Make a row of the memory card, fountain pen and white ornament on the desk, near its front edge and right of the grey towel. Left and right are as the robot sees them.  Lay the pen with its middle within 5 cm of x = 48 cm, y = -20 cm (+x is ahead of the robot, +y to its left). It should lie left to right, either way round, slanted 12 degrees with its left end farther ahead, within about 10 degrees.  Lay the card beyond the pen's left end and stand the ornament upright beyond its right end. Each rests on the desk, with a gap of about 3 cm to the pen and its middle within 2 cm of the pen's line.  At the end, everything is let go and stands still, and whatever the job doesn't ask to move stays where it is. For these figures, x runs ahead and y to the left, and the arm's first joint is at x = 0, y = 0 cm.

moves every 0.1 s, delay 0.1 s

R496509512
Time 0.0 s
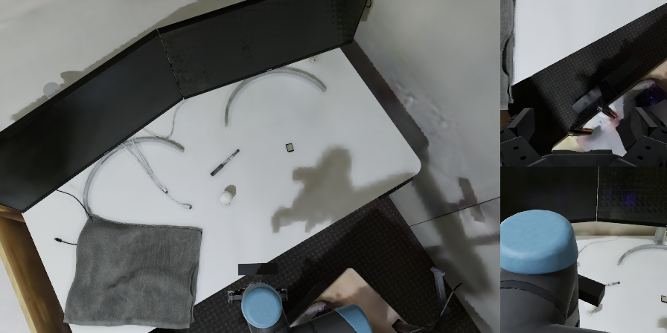C575 R504777241499600504600501504085

R491517523
R485532541
R481540550
R479547558498500499500
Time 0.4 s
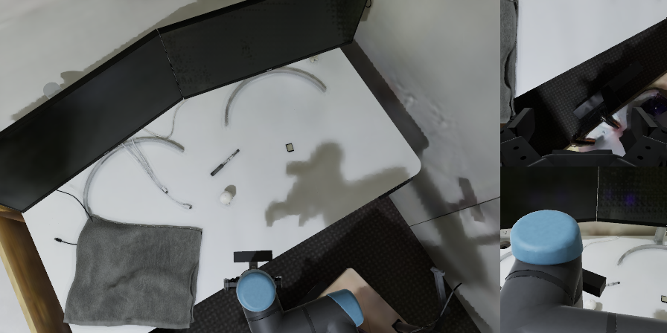C575 R500783251498600505600501504085

R479547558
R479546558
R478545558498500500500
R478545558
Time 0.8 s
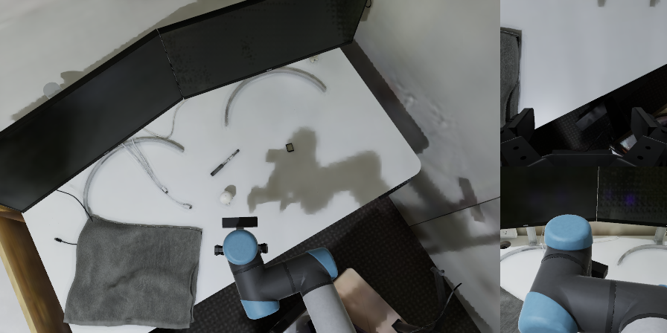C575 R493800273499600503600501504085

R478546559498500499500
R479546559
R478546559498500499500
R478545558
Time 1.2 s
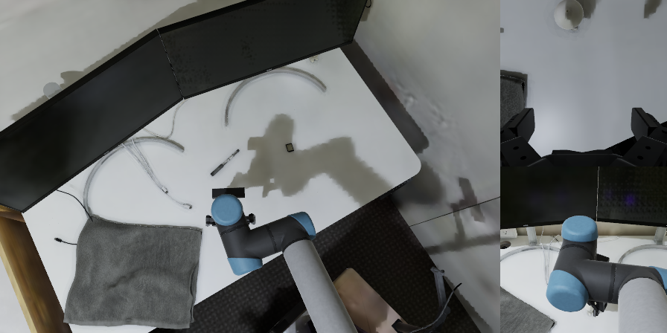C575 R484816294500600502600500504085

R478545557
R483537547
R487530536
R493516518
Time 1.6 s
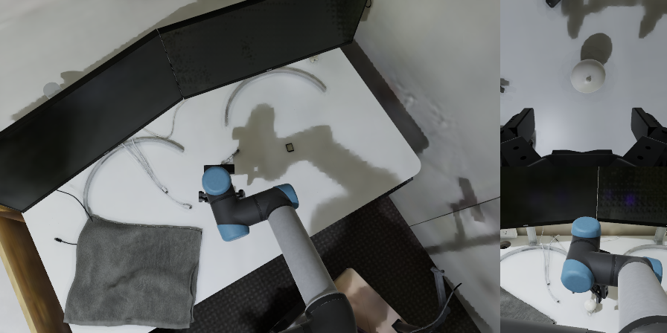C575 R477830314500600501600500504085

R497508507
hold
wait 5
R506509501
R513517504
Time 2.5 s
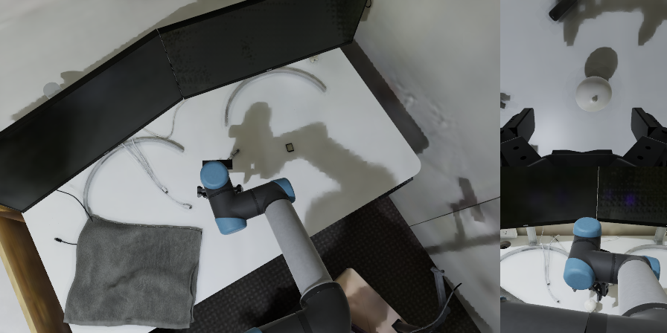C575 R476833317500600501600500504085

R511532503
R505542501
R500537499
R501526500
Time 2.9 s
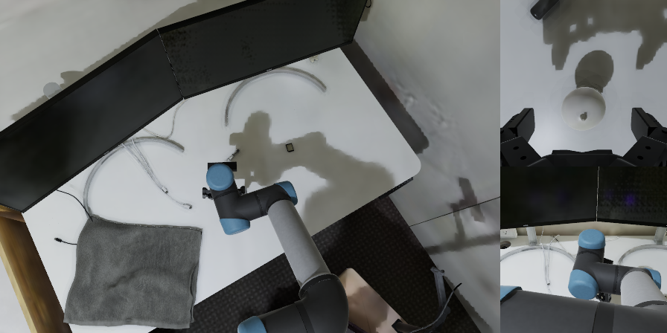C575 R479844318500600500600500504085

R501511500
R500505500
R500500499
hold
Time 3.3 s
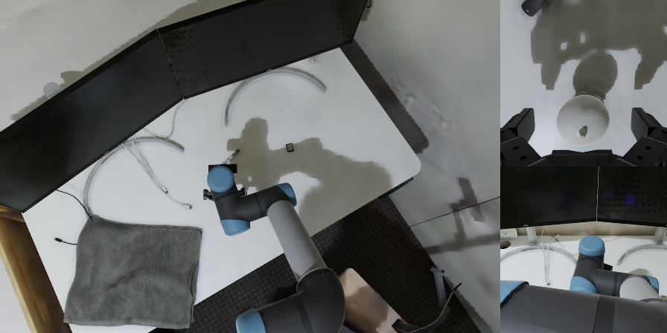C575 R479849318500600500600500504085

R500500500499500500460
R500500501499500500460
R500500500500500500460
R501500500500500500460
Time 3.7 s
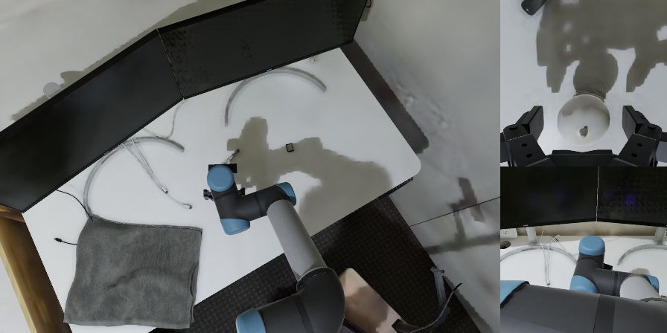C575 R479849318500600499600500504062

R501499500500500500460
R500499501500500500460
R500497500500500500460
R500497501500500500460
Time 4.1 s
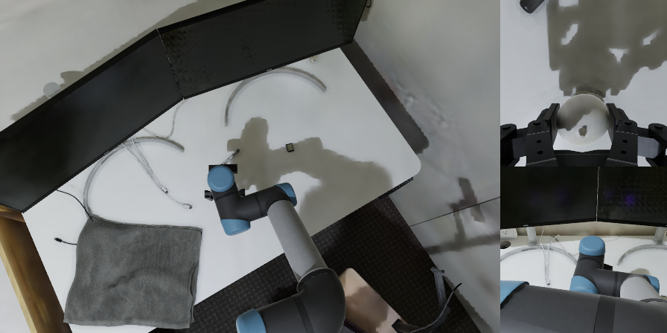C575 R479849318500600499600500504041

R500497500500500500460
R500498501
R500498501
hold
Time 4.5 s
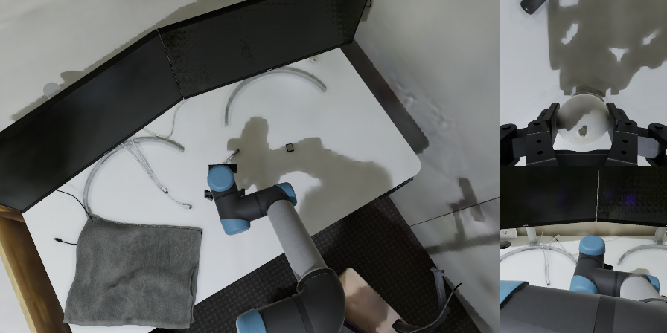C575 R479848318500600499600500504041

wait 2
R502486501
R504473501
R524468501
R542472500
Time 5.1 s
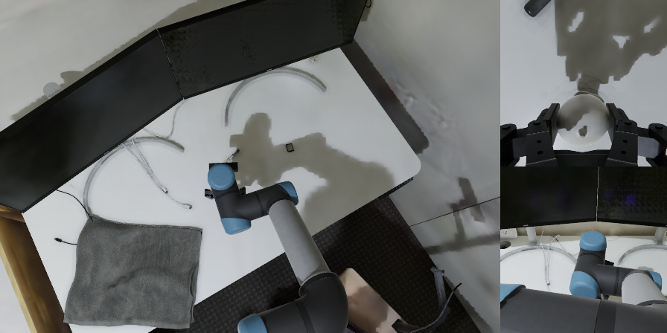C575 R480843318500600499600500504041

R561484500
R566493500
R570500499
R570500499
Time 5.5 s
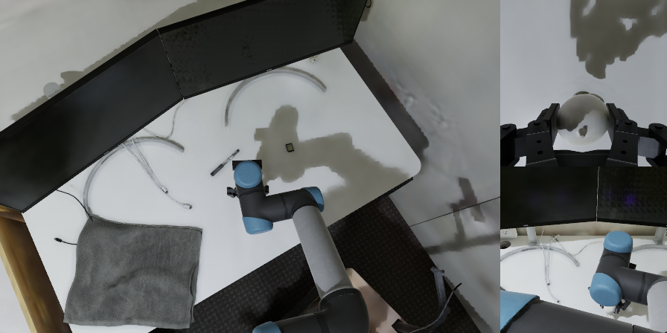C575 R501837318500600500600500504041

R570499499
R570500500
R567505500
R565512499
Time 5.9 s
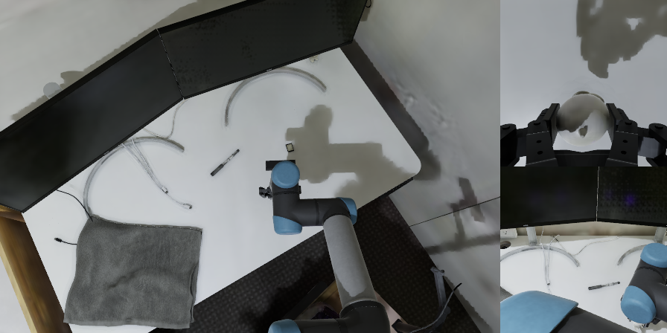C575 R524837318500600500600500504041

R544520499
R525526499
R507523500
R503517499
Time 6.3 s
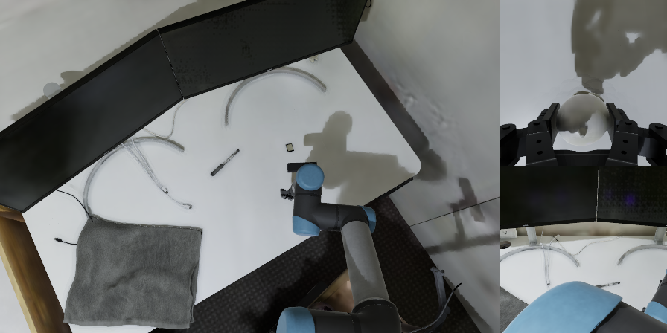C575 R541844318500600500600500504041

R500508499
R500505499
R500503499
R500503499
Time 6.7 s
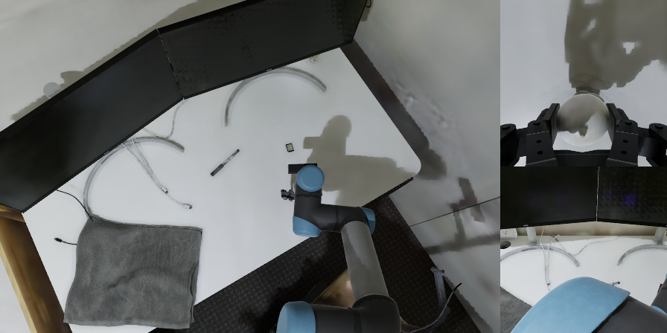C575 R542846318500600500600500504041

R500502499
hold
R500501500500500500525
R500501500500500500525
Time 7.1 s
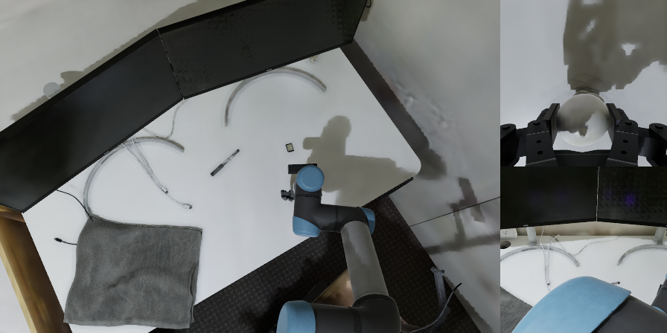C575 R542847318500600500600500504041

R500500500500500500525
R500500500500500500520
R500500500500500500508
hold
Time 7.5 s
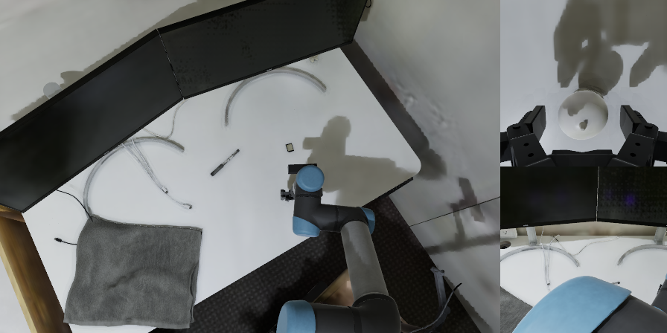C575 R542847318500600500600500504066

hold
R500485501
R500469503
R497463521500512500500
R495469539501523500500
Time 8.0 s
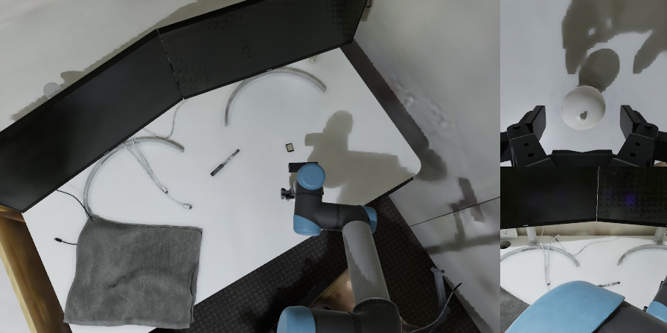C575 R542841318500600499600500503066

R492485554501541500490
R492498556500550500490
R491508555500557500490
R492509553500556500500
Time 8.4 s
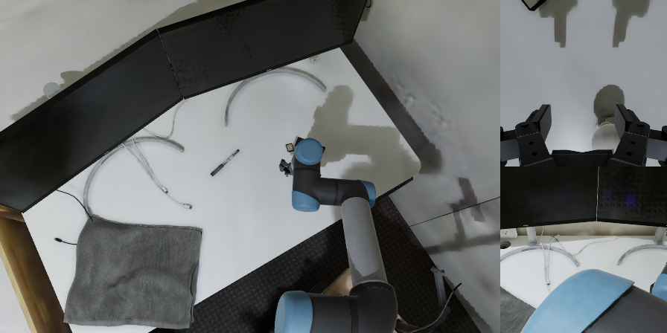C575 R539836336500600500589500454057

R491511556500555500500
R491512561500554500500
R491511556500539500500
R492509547500523500500
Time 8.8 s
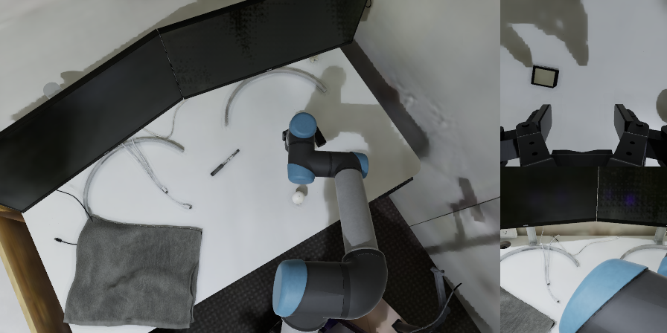C575 R537841357500600500539500408056

R495505526500507500500
R497502511
hold
hold
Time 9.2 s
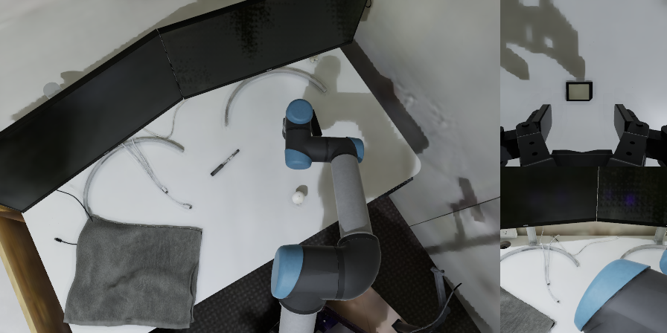C575 R535843366500600500527500404056

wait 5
R503511503
R505523505
R505530505
R504527503
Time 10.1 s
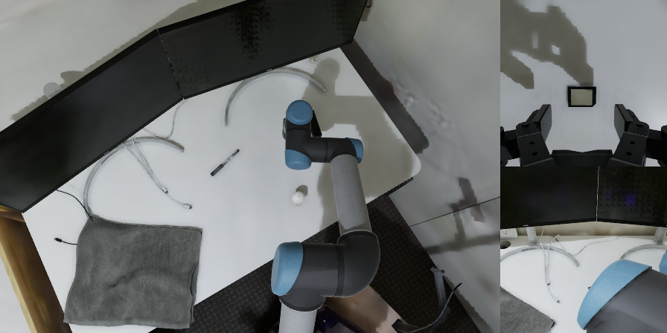C575 R536847367500600500527500404056

R503520501
R502515500
R501509499
R501506498
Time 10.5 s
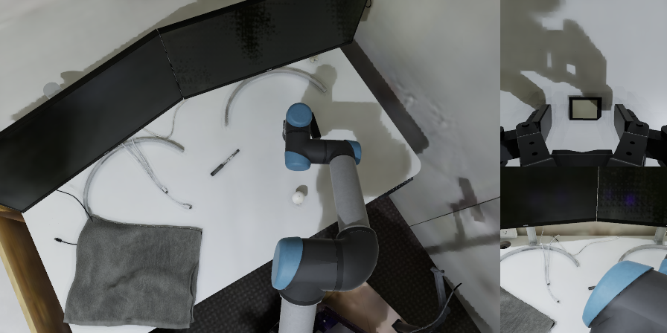C575 R536853368500600500527500404056

R501504498
R501504499
R501503500
R501503499
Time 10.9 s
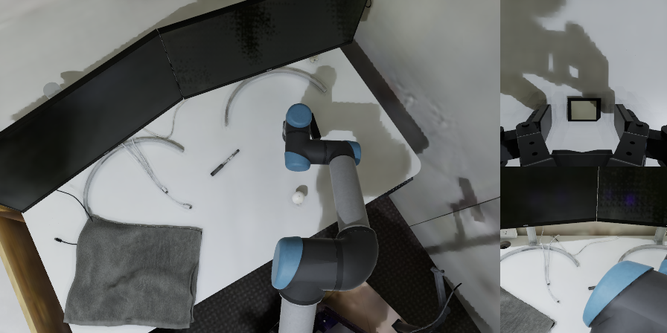C575 R536854368500600500527500404056

R501502499
hold
hold
hold
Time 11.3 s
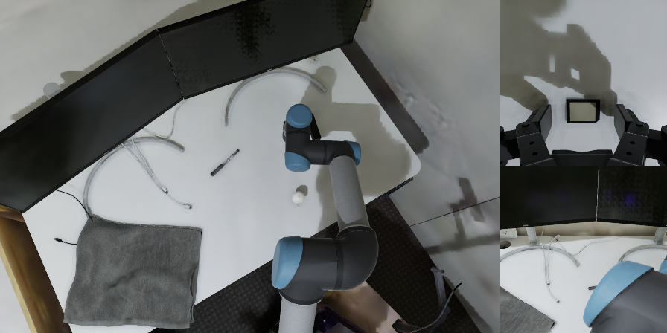C575 R536854367500600500527500404056

hold
R500501500
R500501500500500500460
R500501500500500500460
R500500500500500500460
R500500500500500500460
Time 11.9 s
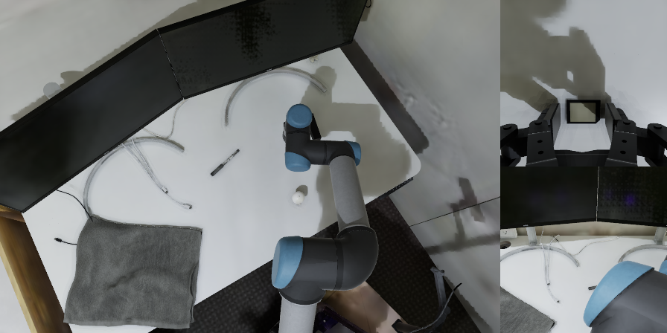C575 R537854367500600500527500404034

R500499500500500500473
R500499500500500500485
R500499500500500500494
hold
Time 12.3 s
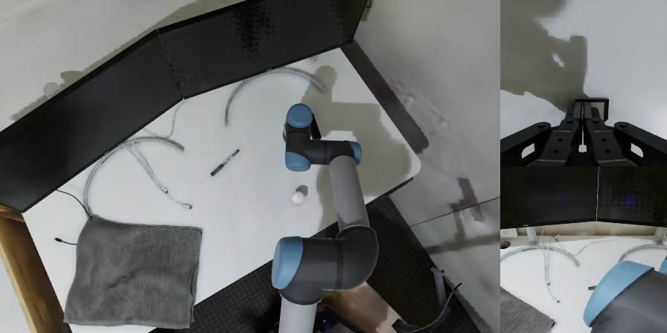C575 R537854368500600500527500404001

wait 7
R500497501
R500495501
R500495500500500500540
R500495500500500500540
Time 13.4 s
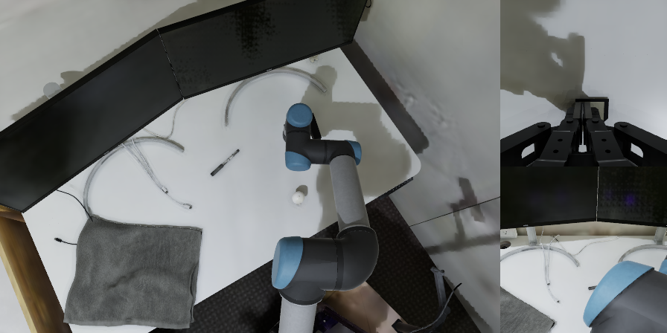C575 R537853367500600499527499404002

R500496501501500500540
R500497501501500500540
R500497501501500500531
R500498500500500500518
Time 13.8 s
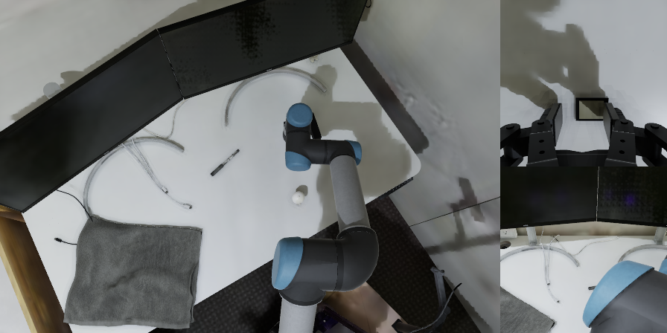C575 R537853367500600500527500404044

R500498500500500500506
hold
hold
R501503497
R503508493
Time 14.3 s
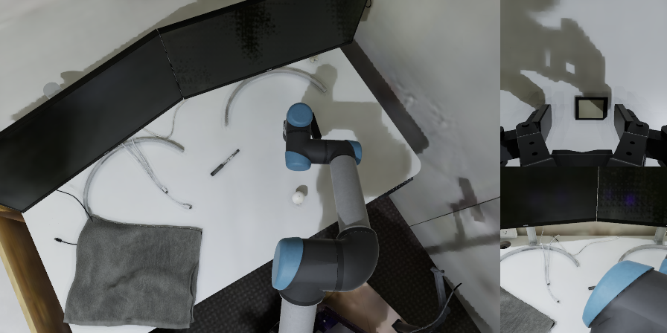C575 R537852367500600500527500404056

R502507494
R501504497
hold
hold
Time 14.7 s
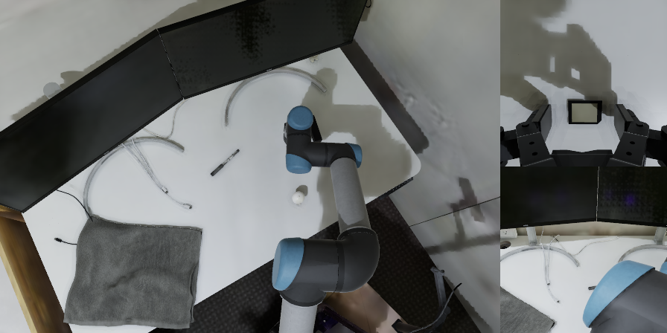C575 R537854366500600500527500404056

hold
R500502499
R500502498
R499502498
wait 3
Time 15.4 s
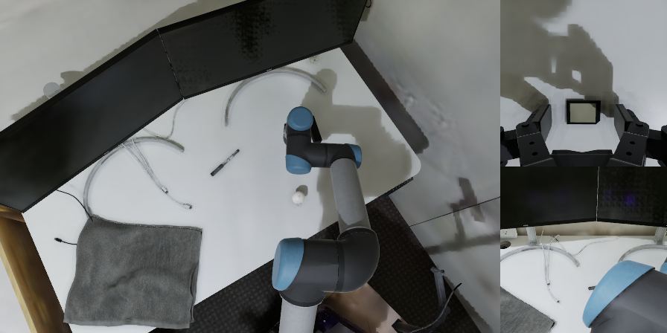C575 R537854365500600500527500404056

R500501500500500500460
R500500500500500500460
R500500500500500500460
R500501500500500500460
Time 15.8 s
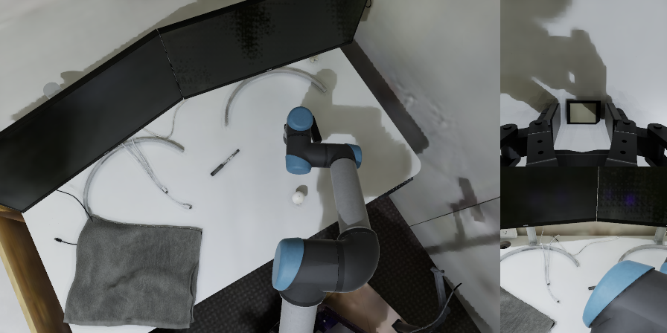C575 R537854365500600500527500404035

R500501500500500500472
R500501500500500500471
R499488498500500500471
R498475496
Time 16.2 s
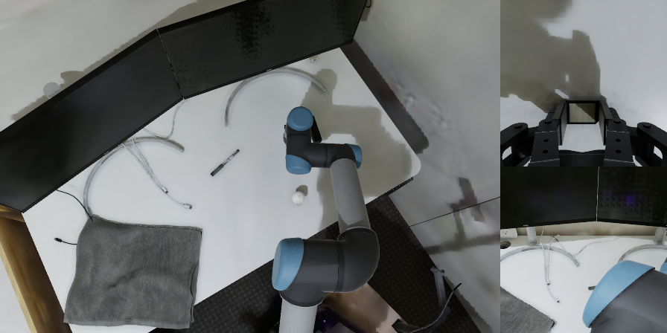C575 R537854365500600500527500404029

R489468480
R480472466
R469483449500497500490
R465491443500495500490
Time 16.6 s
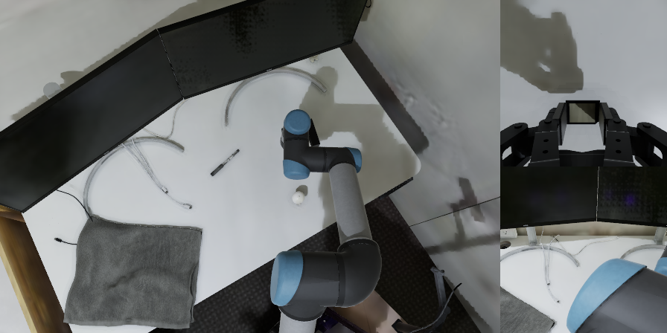C575 R532845357500600500527500404029

R463497438500492500490
R463497438500492500490
R463498438501490500490
R463499438501490500490
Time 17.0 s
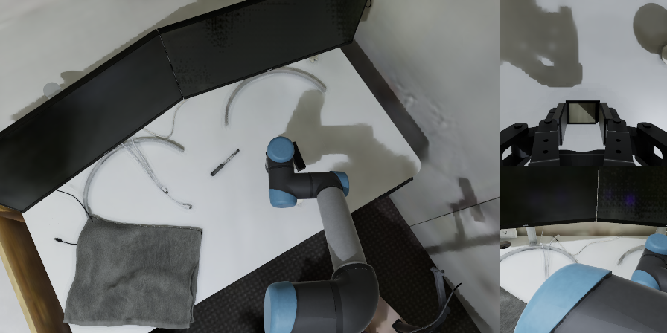C575 R521844337500600499534499406029

R464499439501490500490
R464498439500491500490
R463498439500492500490
R463499438500493500490
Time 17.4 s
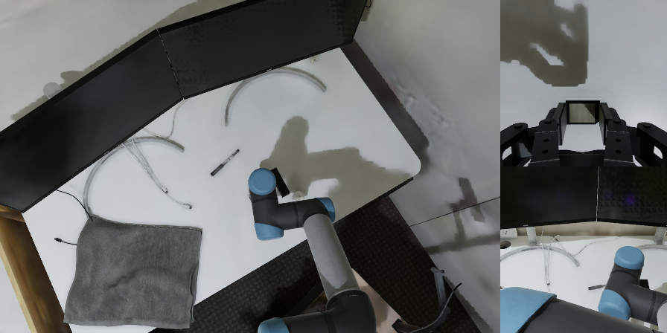C575 R506844312500600500547500412029

R465506442500495500490
R467512445501497500490
R478521463
R488525479
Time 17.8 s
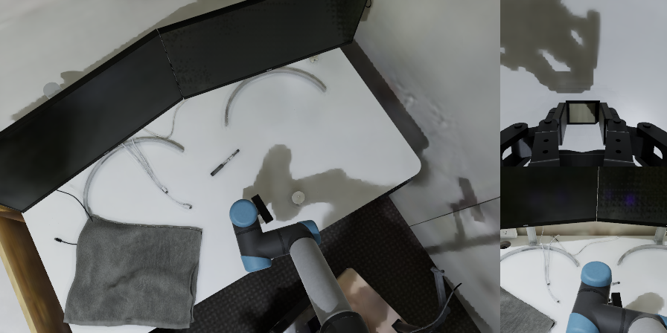C575 R494847291500600500552500414029

R497522495
R498515498
R500507500
R500504499
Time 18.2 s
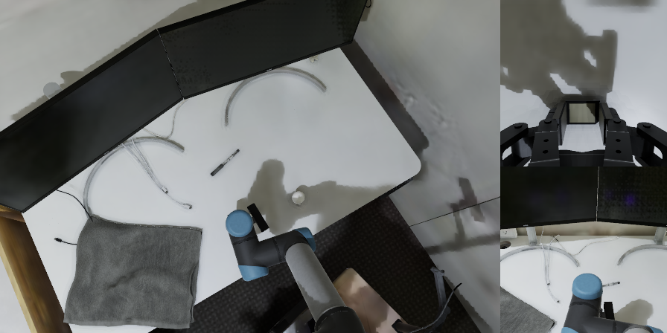C575 R492853288500600501552501414029

R500502499
hold
R500501500499500500519
R500501500499500500519
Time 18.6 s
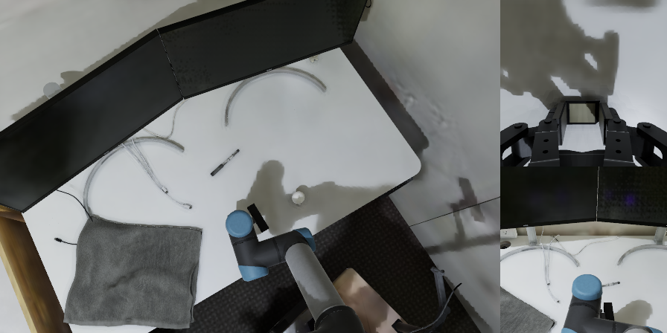C575 R492854288500600500552500414029

R500500500500500500519
R500500501500500500514
hold
hold
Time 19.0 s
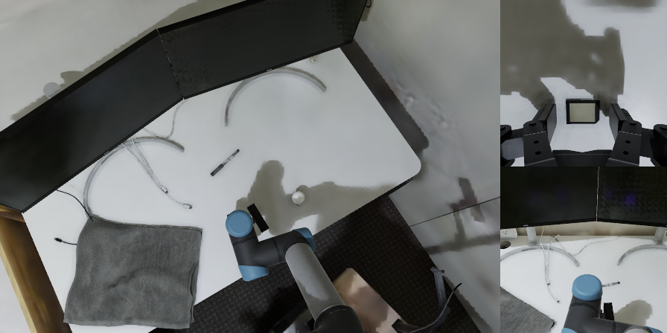C575 R492854288500600500552500414048

hold
hold
R500487502
R499474504
R495468525500499500500
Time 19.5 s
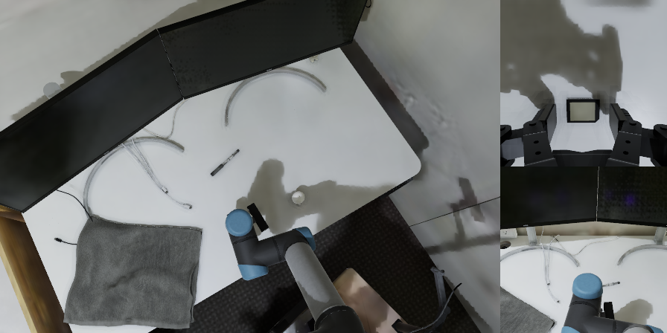C575 R492852288500600499552500415048

R491471544501498500500
R486483564501495500500
R485492568500493500500
R485500573500490500500
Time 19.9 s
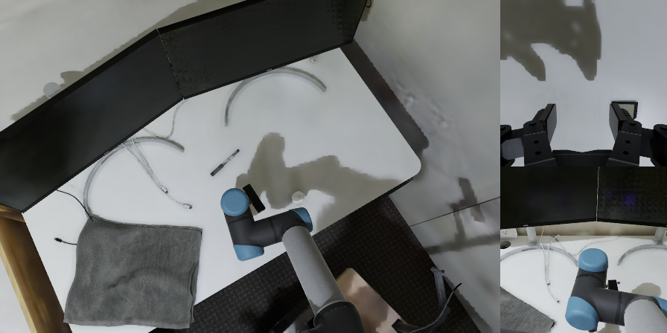C575 R488843304500600500555500417048

R485500573500489500500
R485501573500489499500
R485501573499490499500
R486504570500493500500
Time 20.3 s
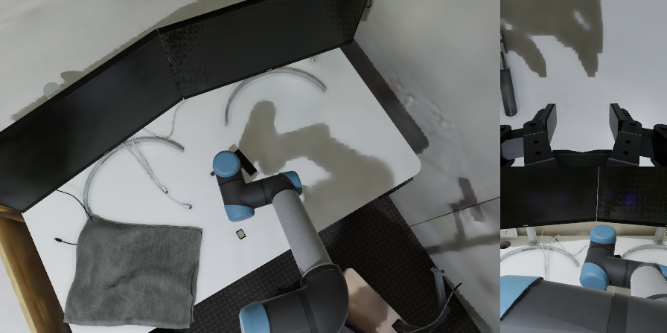C575 R482843331500600500566500425048

R486507568500496500500
R491515547
R495520528
R499516508
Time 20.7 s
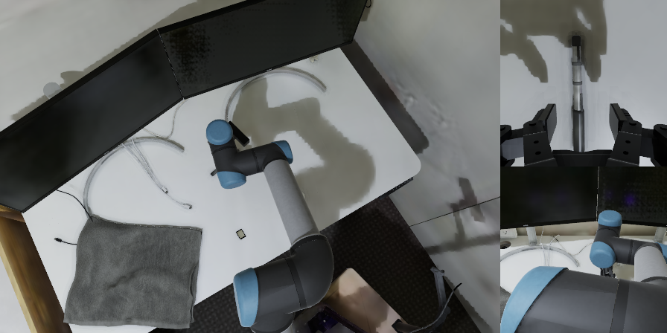C575 R478846352501600500569500428048

R499507504
hold
hold
R499508501
R498515501
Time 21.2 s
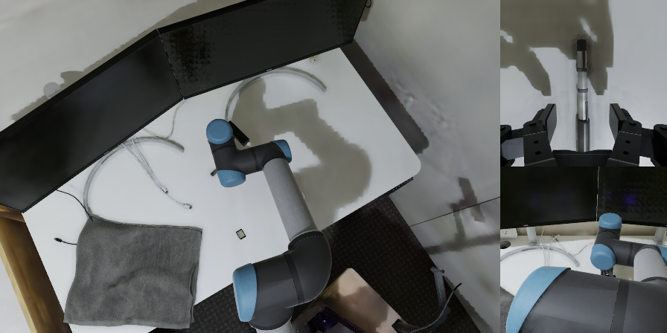C575 R478849353501600500569500428048

R499516501
R499513500
R500507499
R500505498
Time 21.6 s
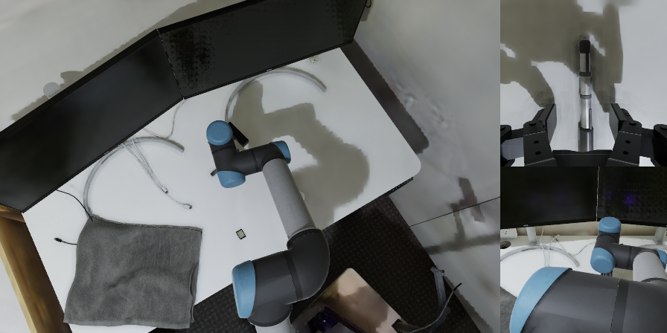C575 R477853354500600500569500428048

R500502498
R500502498
hold
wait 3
R499500500500500500460
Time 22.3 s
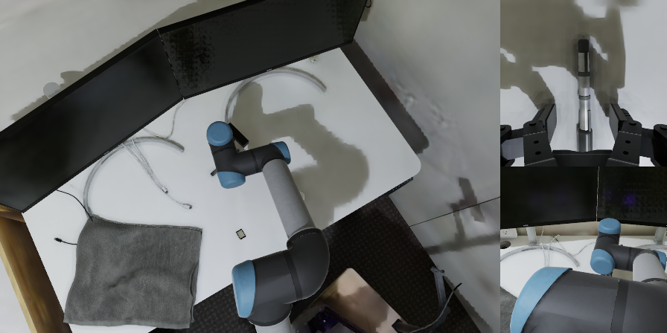C575 R477854353501600500569500428048

R499500500500500500460
R500499500500500500460
R500500500500500500467
R500500500500500500483
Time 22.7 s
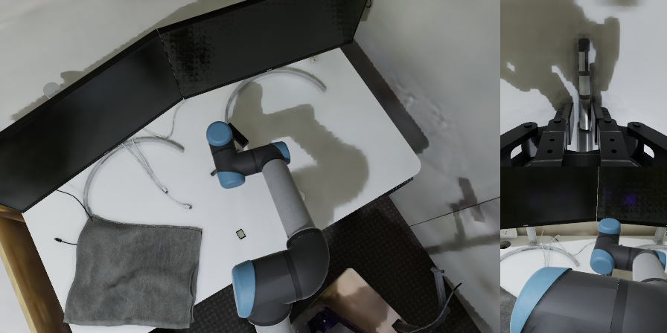C575 R477854353501600500569500428014

R500500500500500500490
R500500500500500500490
R501487498500500500490
R503474497
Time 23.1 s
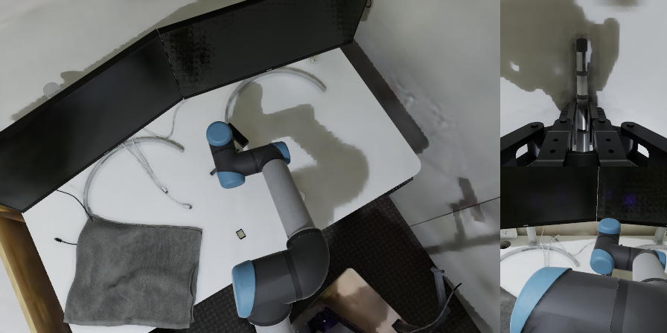C575 R477854353501600500569500428010

R515468482500501500490
R526471468500502500490
R538481453500506501490
R542488448501508501490
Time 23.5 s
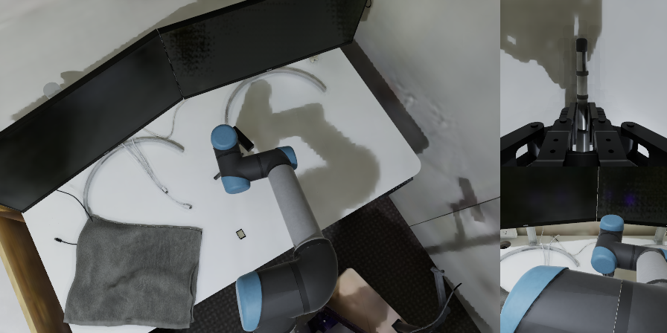C575 R483845345501600499568499427010

R546495444501511500490
R546495444501511500490
R546496445501511500490
R545496445501509501490
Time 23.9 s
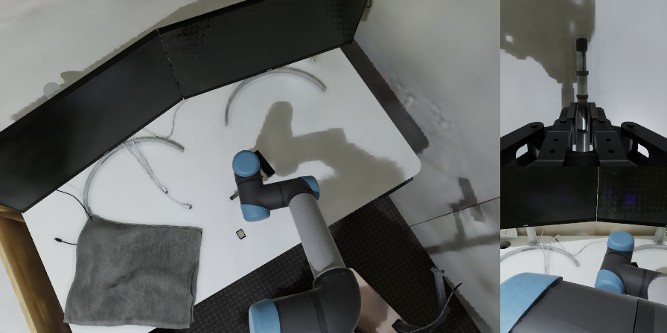C575 R499844325501600499558499419010

R543503447501506500490
R541508450500504500490
R528519467
R516523482
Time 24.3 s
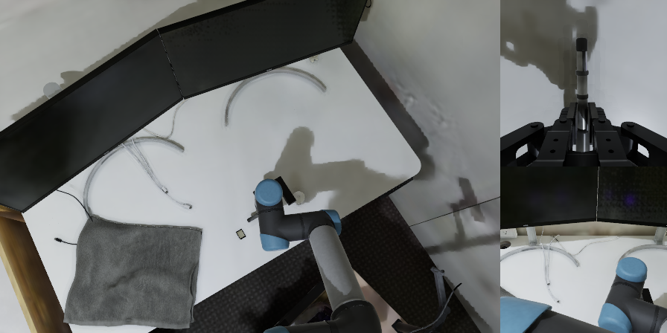C575 R514847305501600499552499415010

R504521496
R502514499
R500506501
R501503500
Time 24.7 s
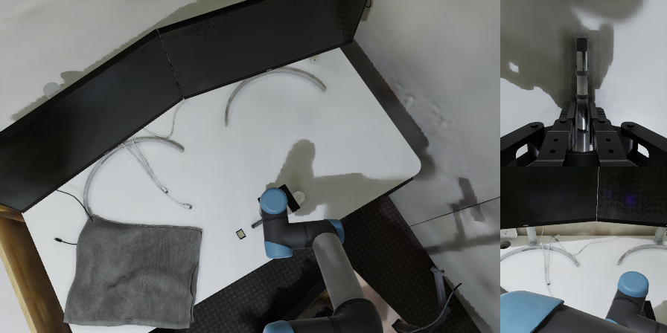C575 R517853303501600499552499415010

R500500500
hold
R500499501501500500540
R500499501501500500540
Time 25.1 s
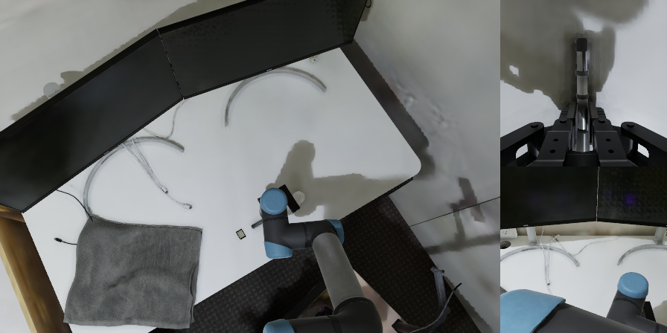C575 R517854303501600499552499414010

R500487501500500500540
R500475500500500501536
R502451502500500501524
R503436503501500500512
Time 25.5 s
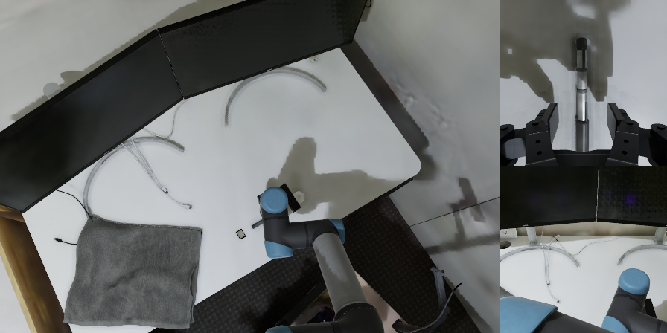C575 R517848302500600499552499415050

R506423506
R509422507
R511433508
R511444508
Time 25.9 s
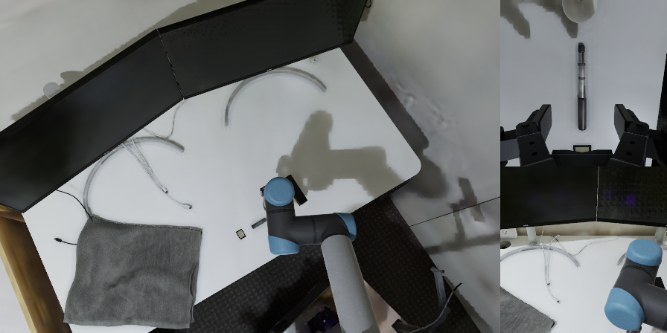C575 R519823304500600499552499415056

R507469506
R503484504
R501497501
R501498501
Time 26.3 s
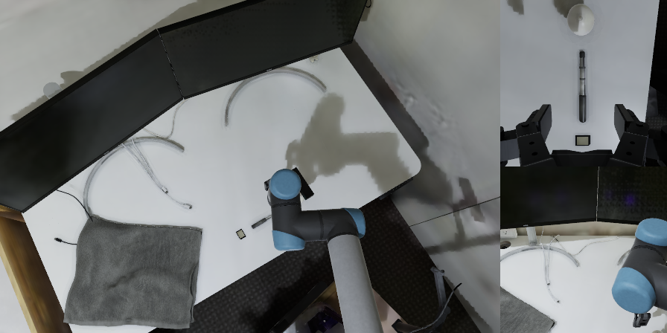C575 R521813305500600499552499415056

R500498501
R500498501
hold
hold
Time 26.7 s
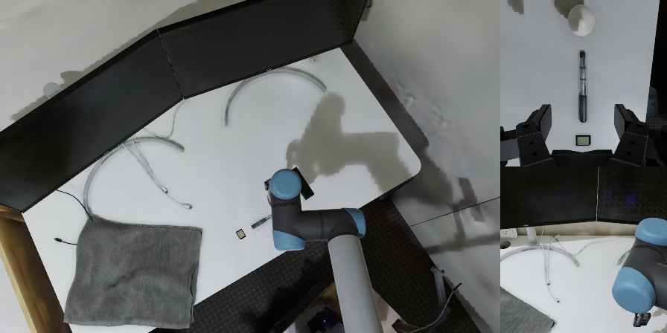C575 R521812305500600500552499414056

hold
hold
hold
hold
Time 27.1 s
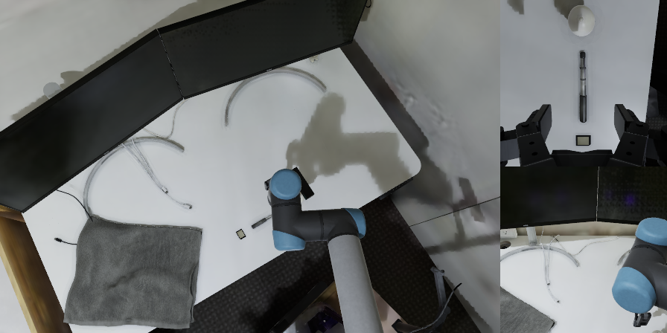C575 R522812305500600500552500415056

hold
hold
hold
hold
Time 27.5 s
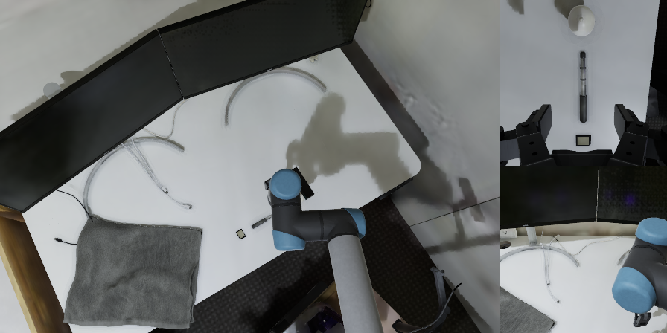C575 R522812305500600500552500415056

done
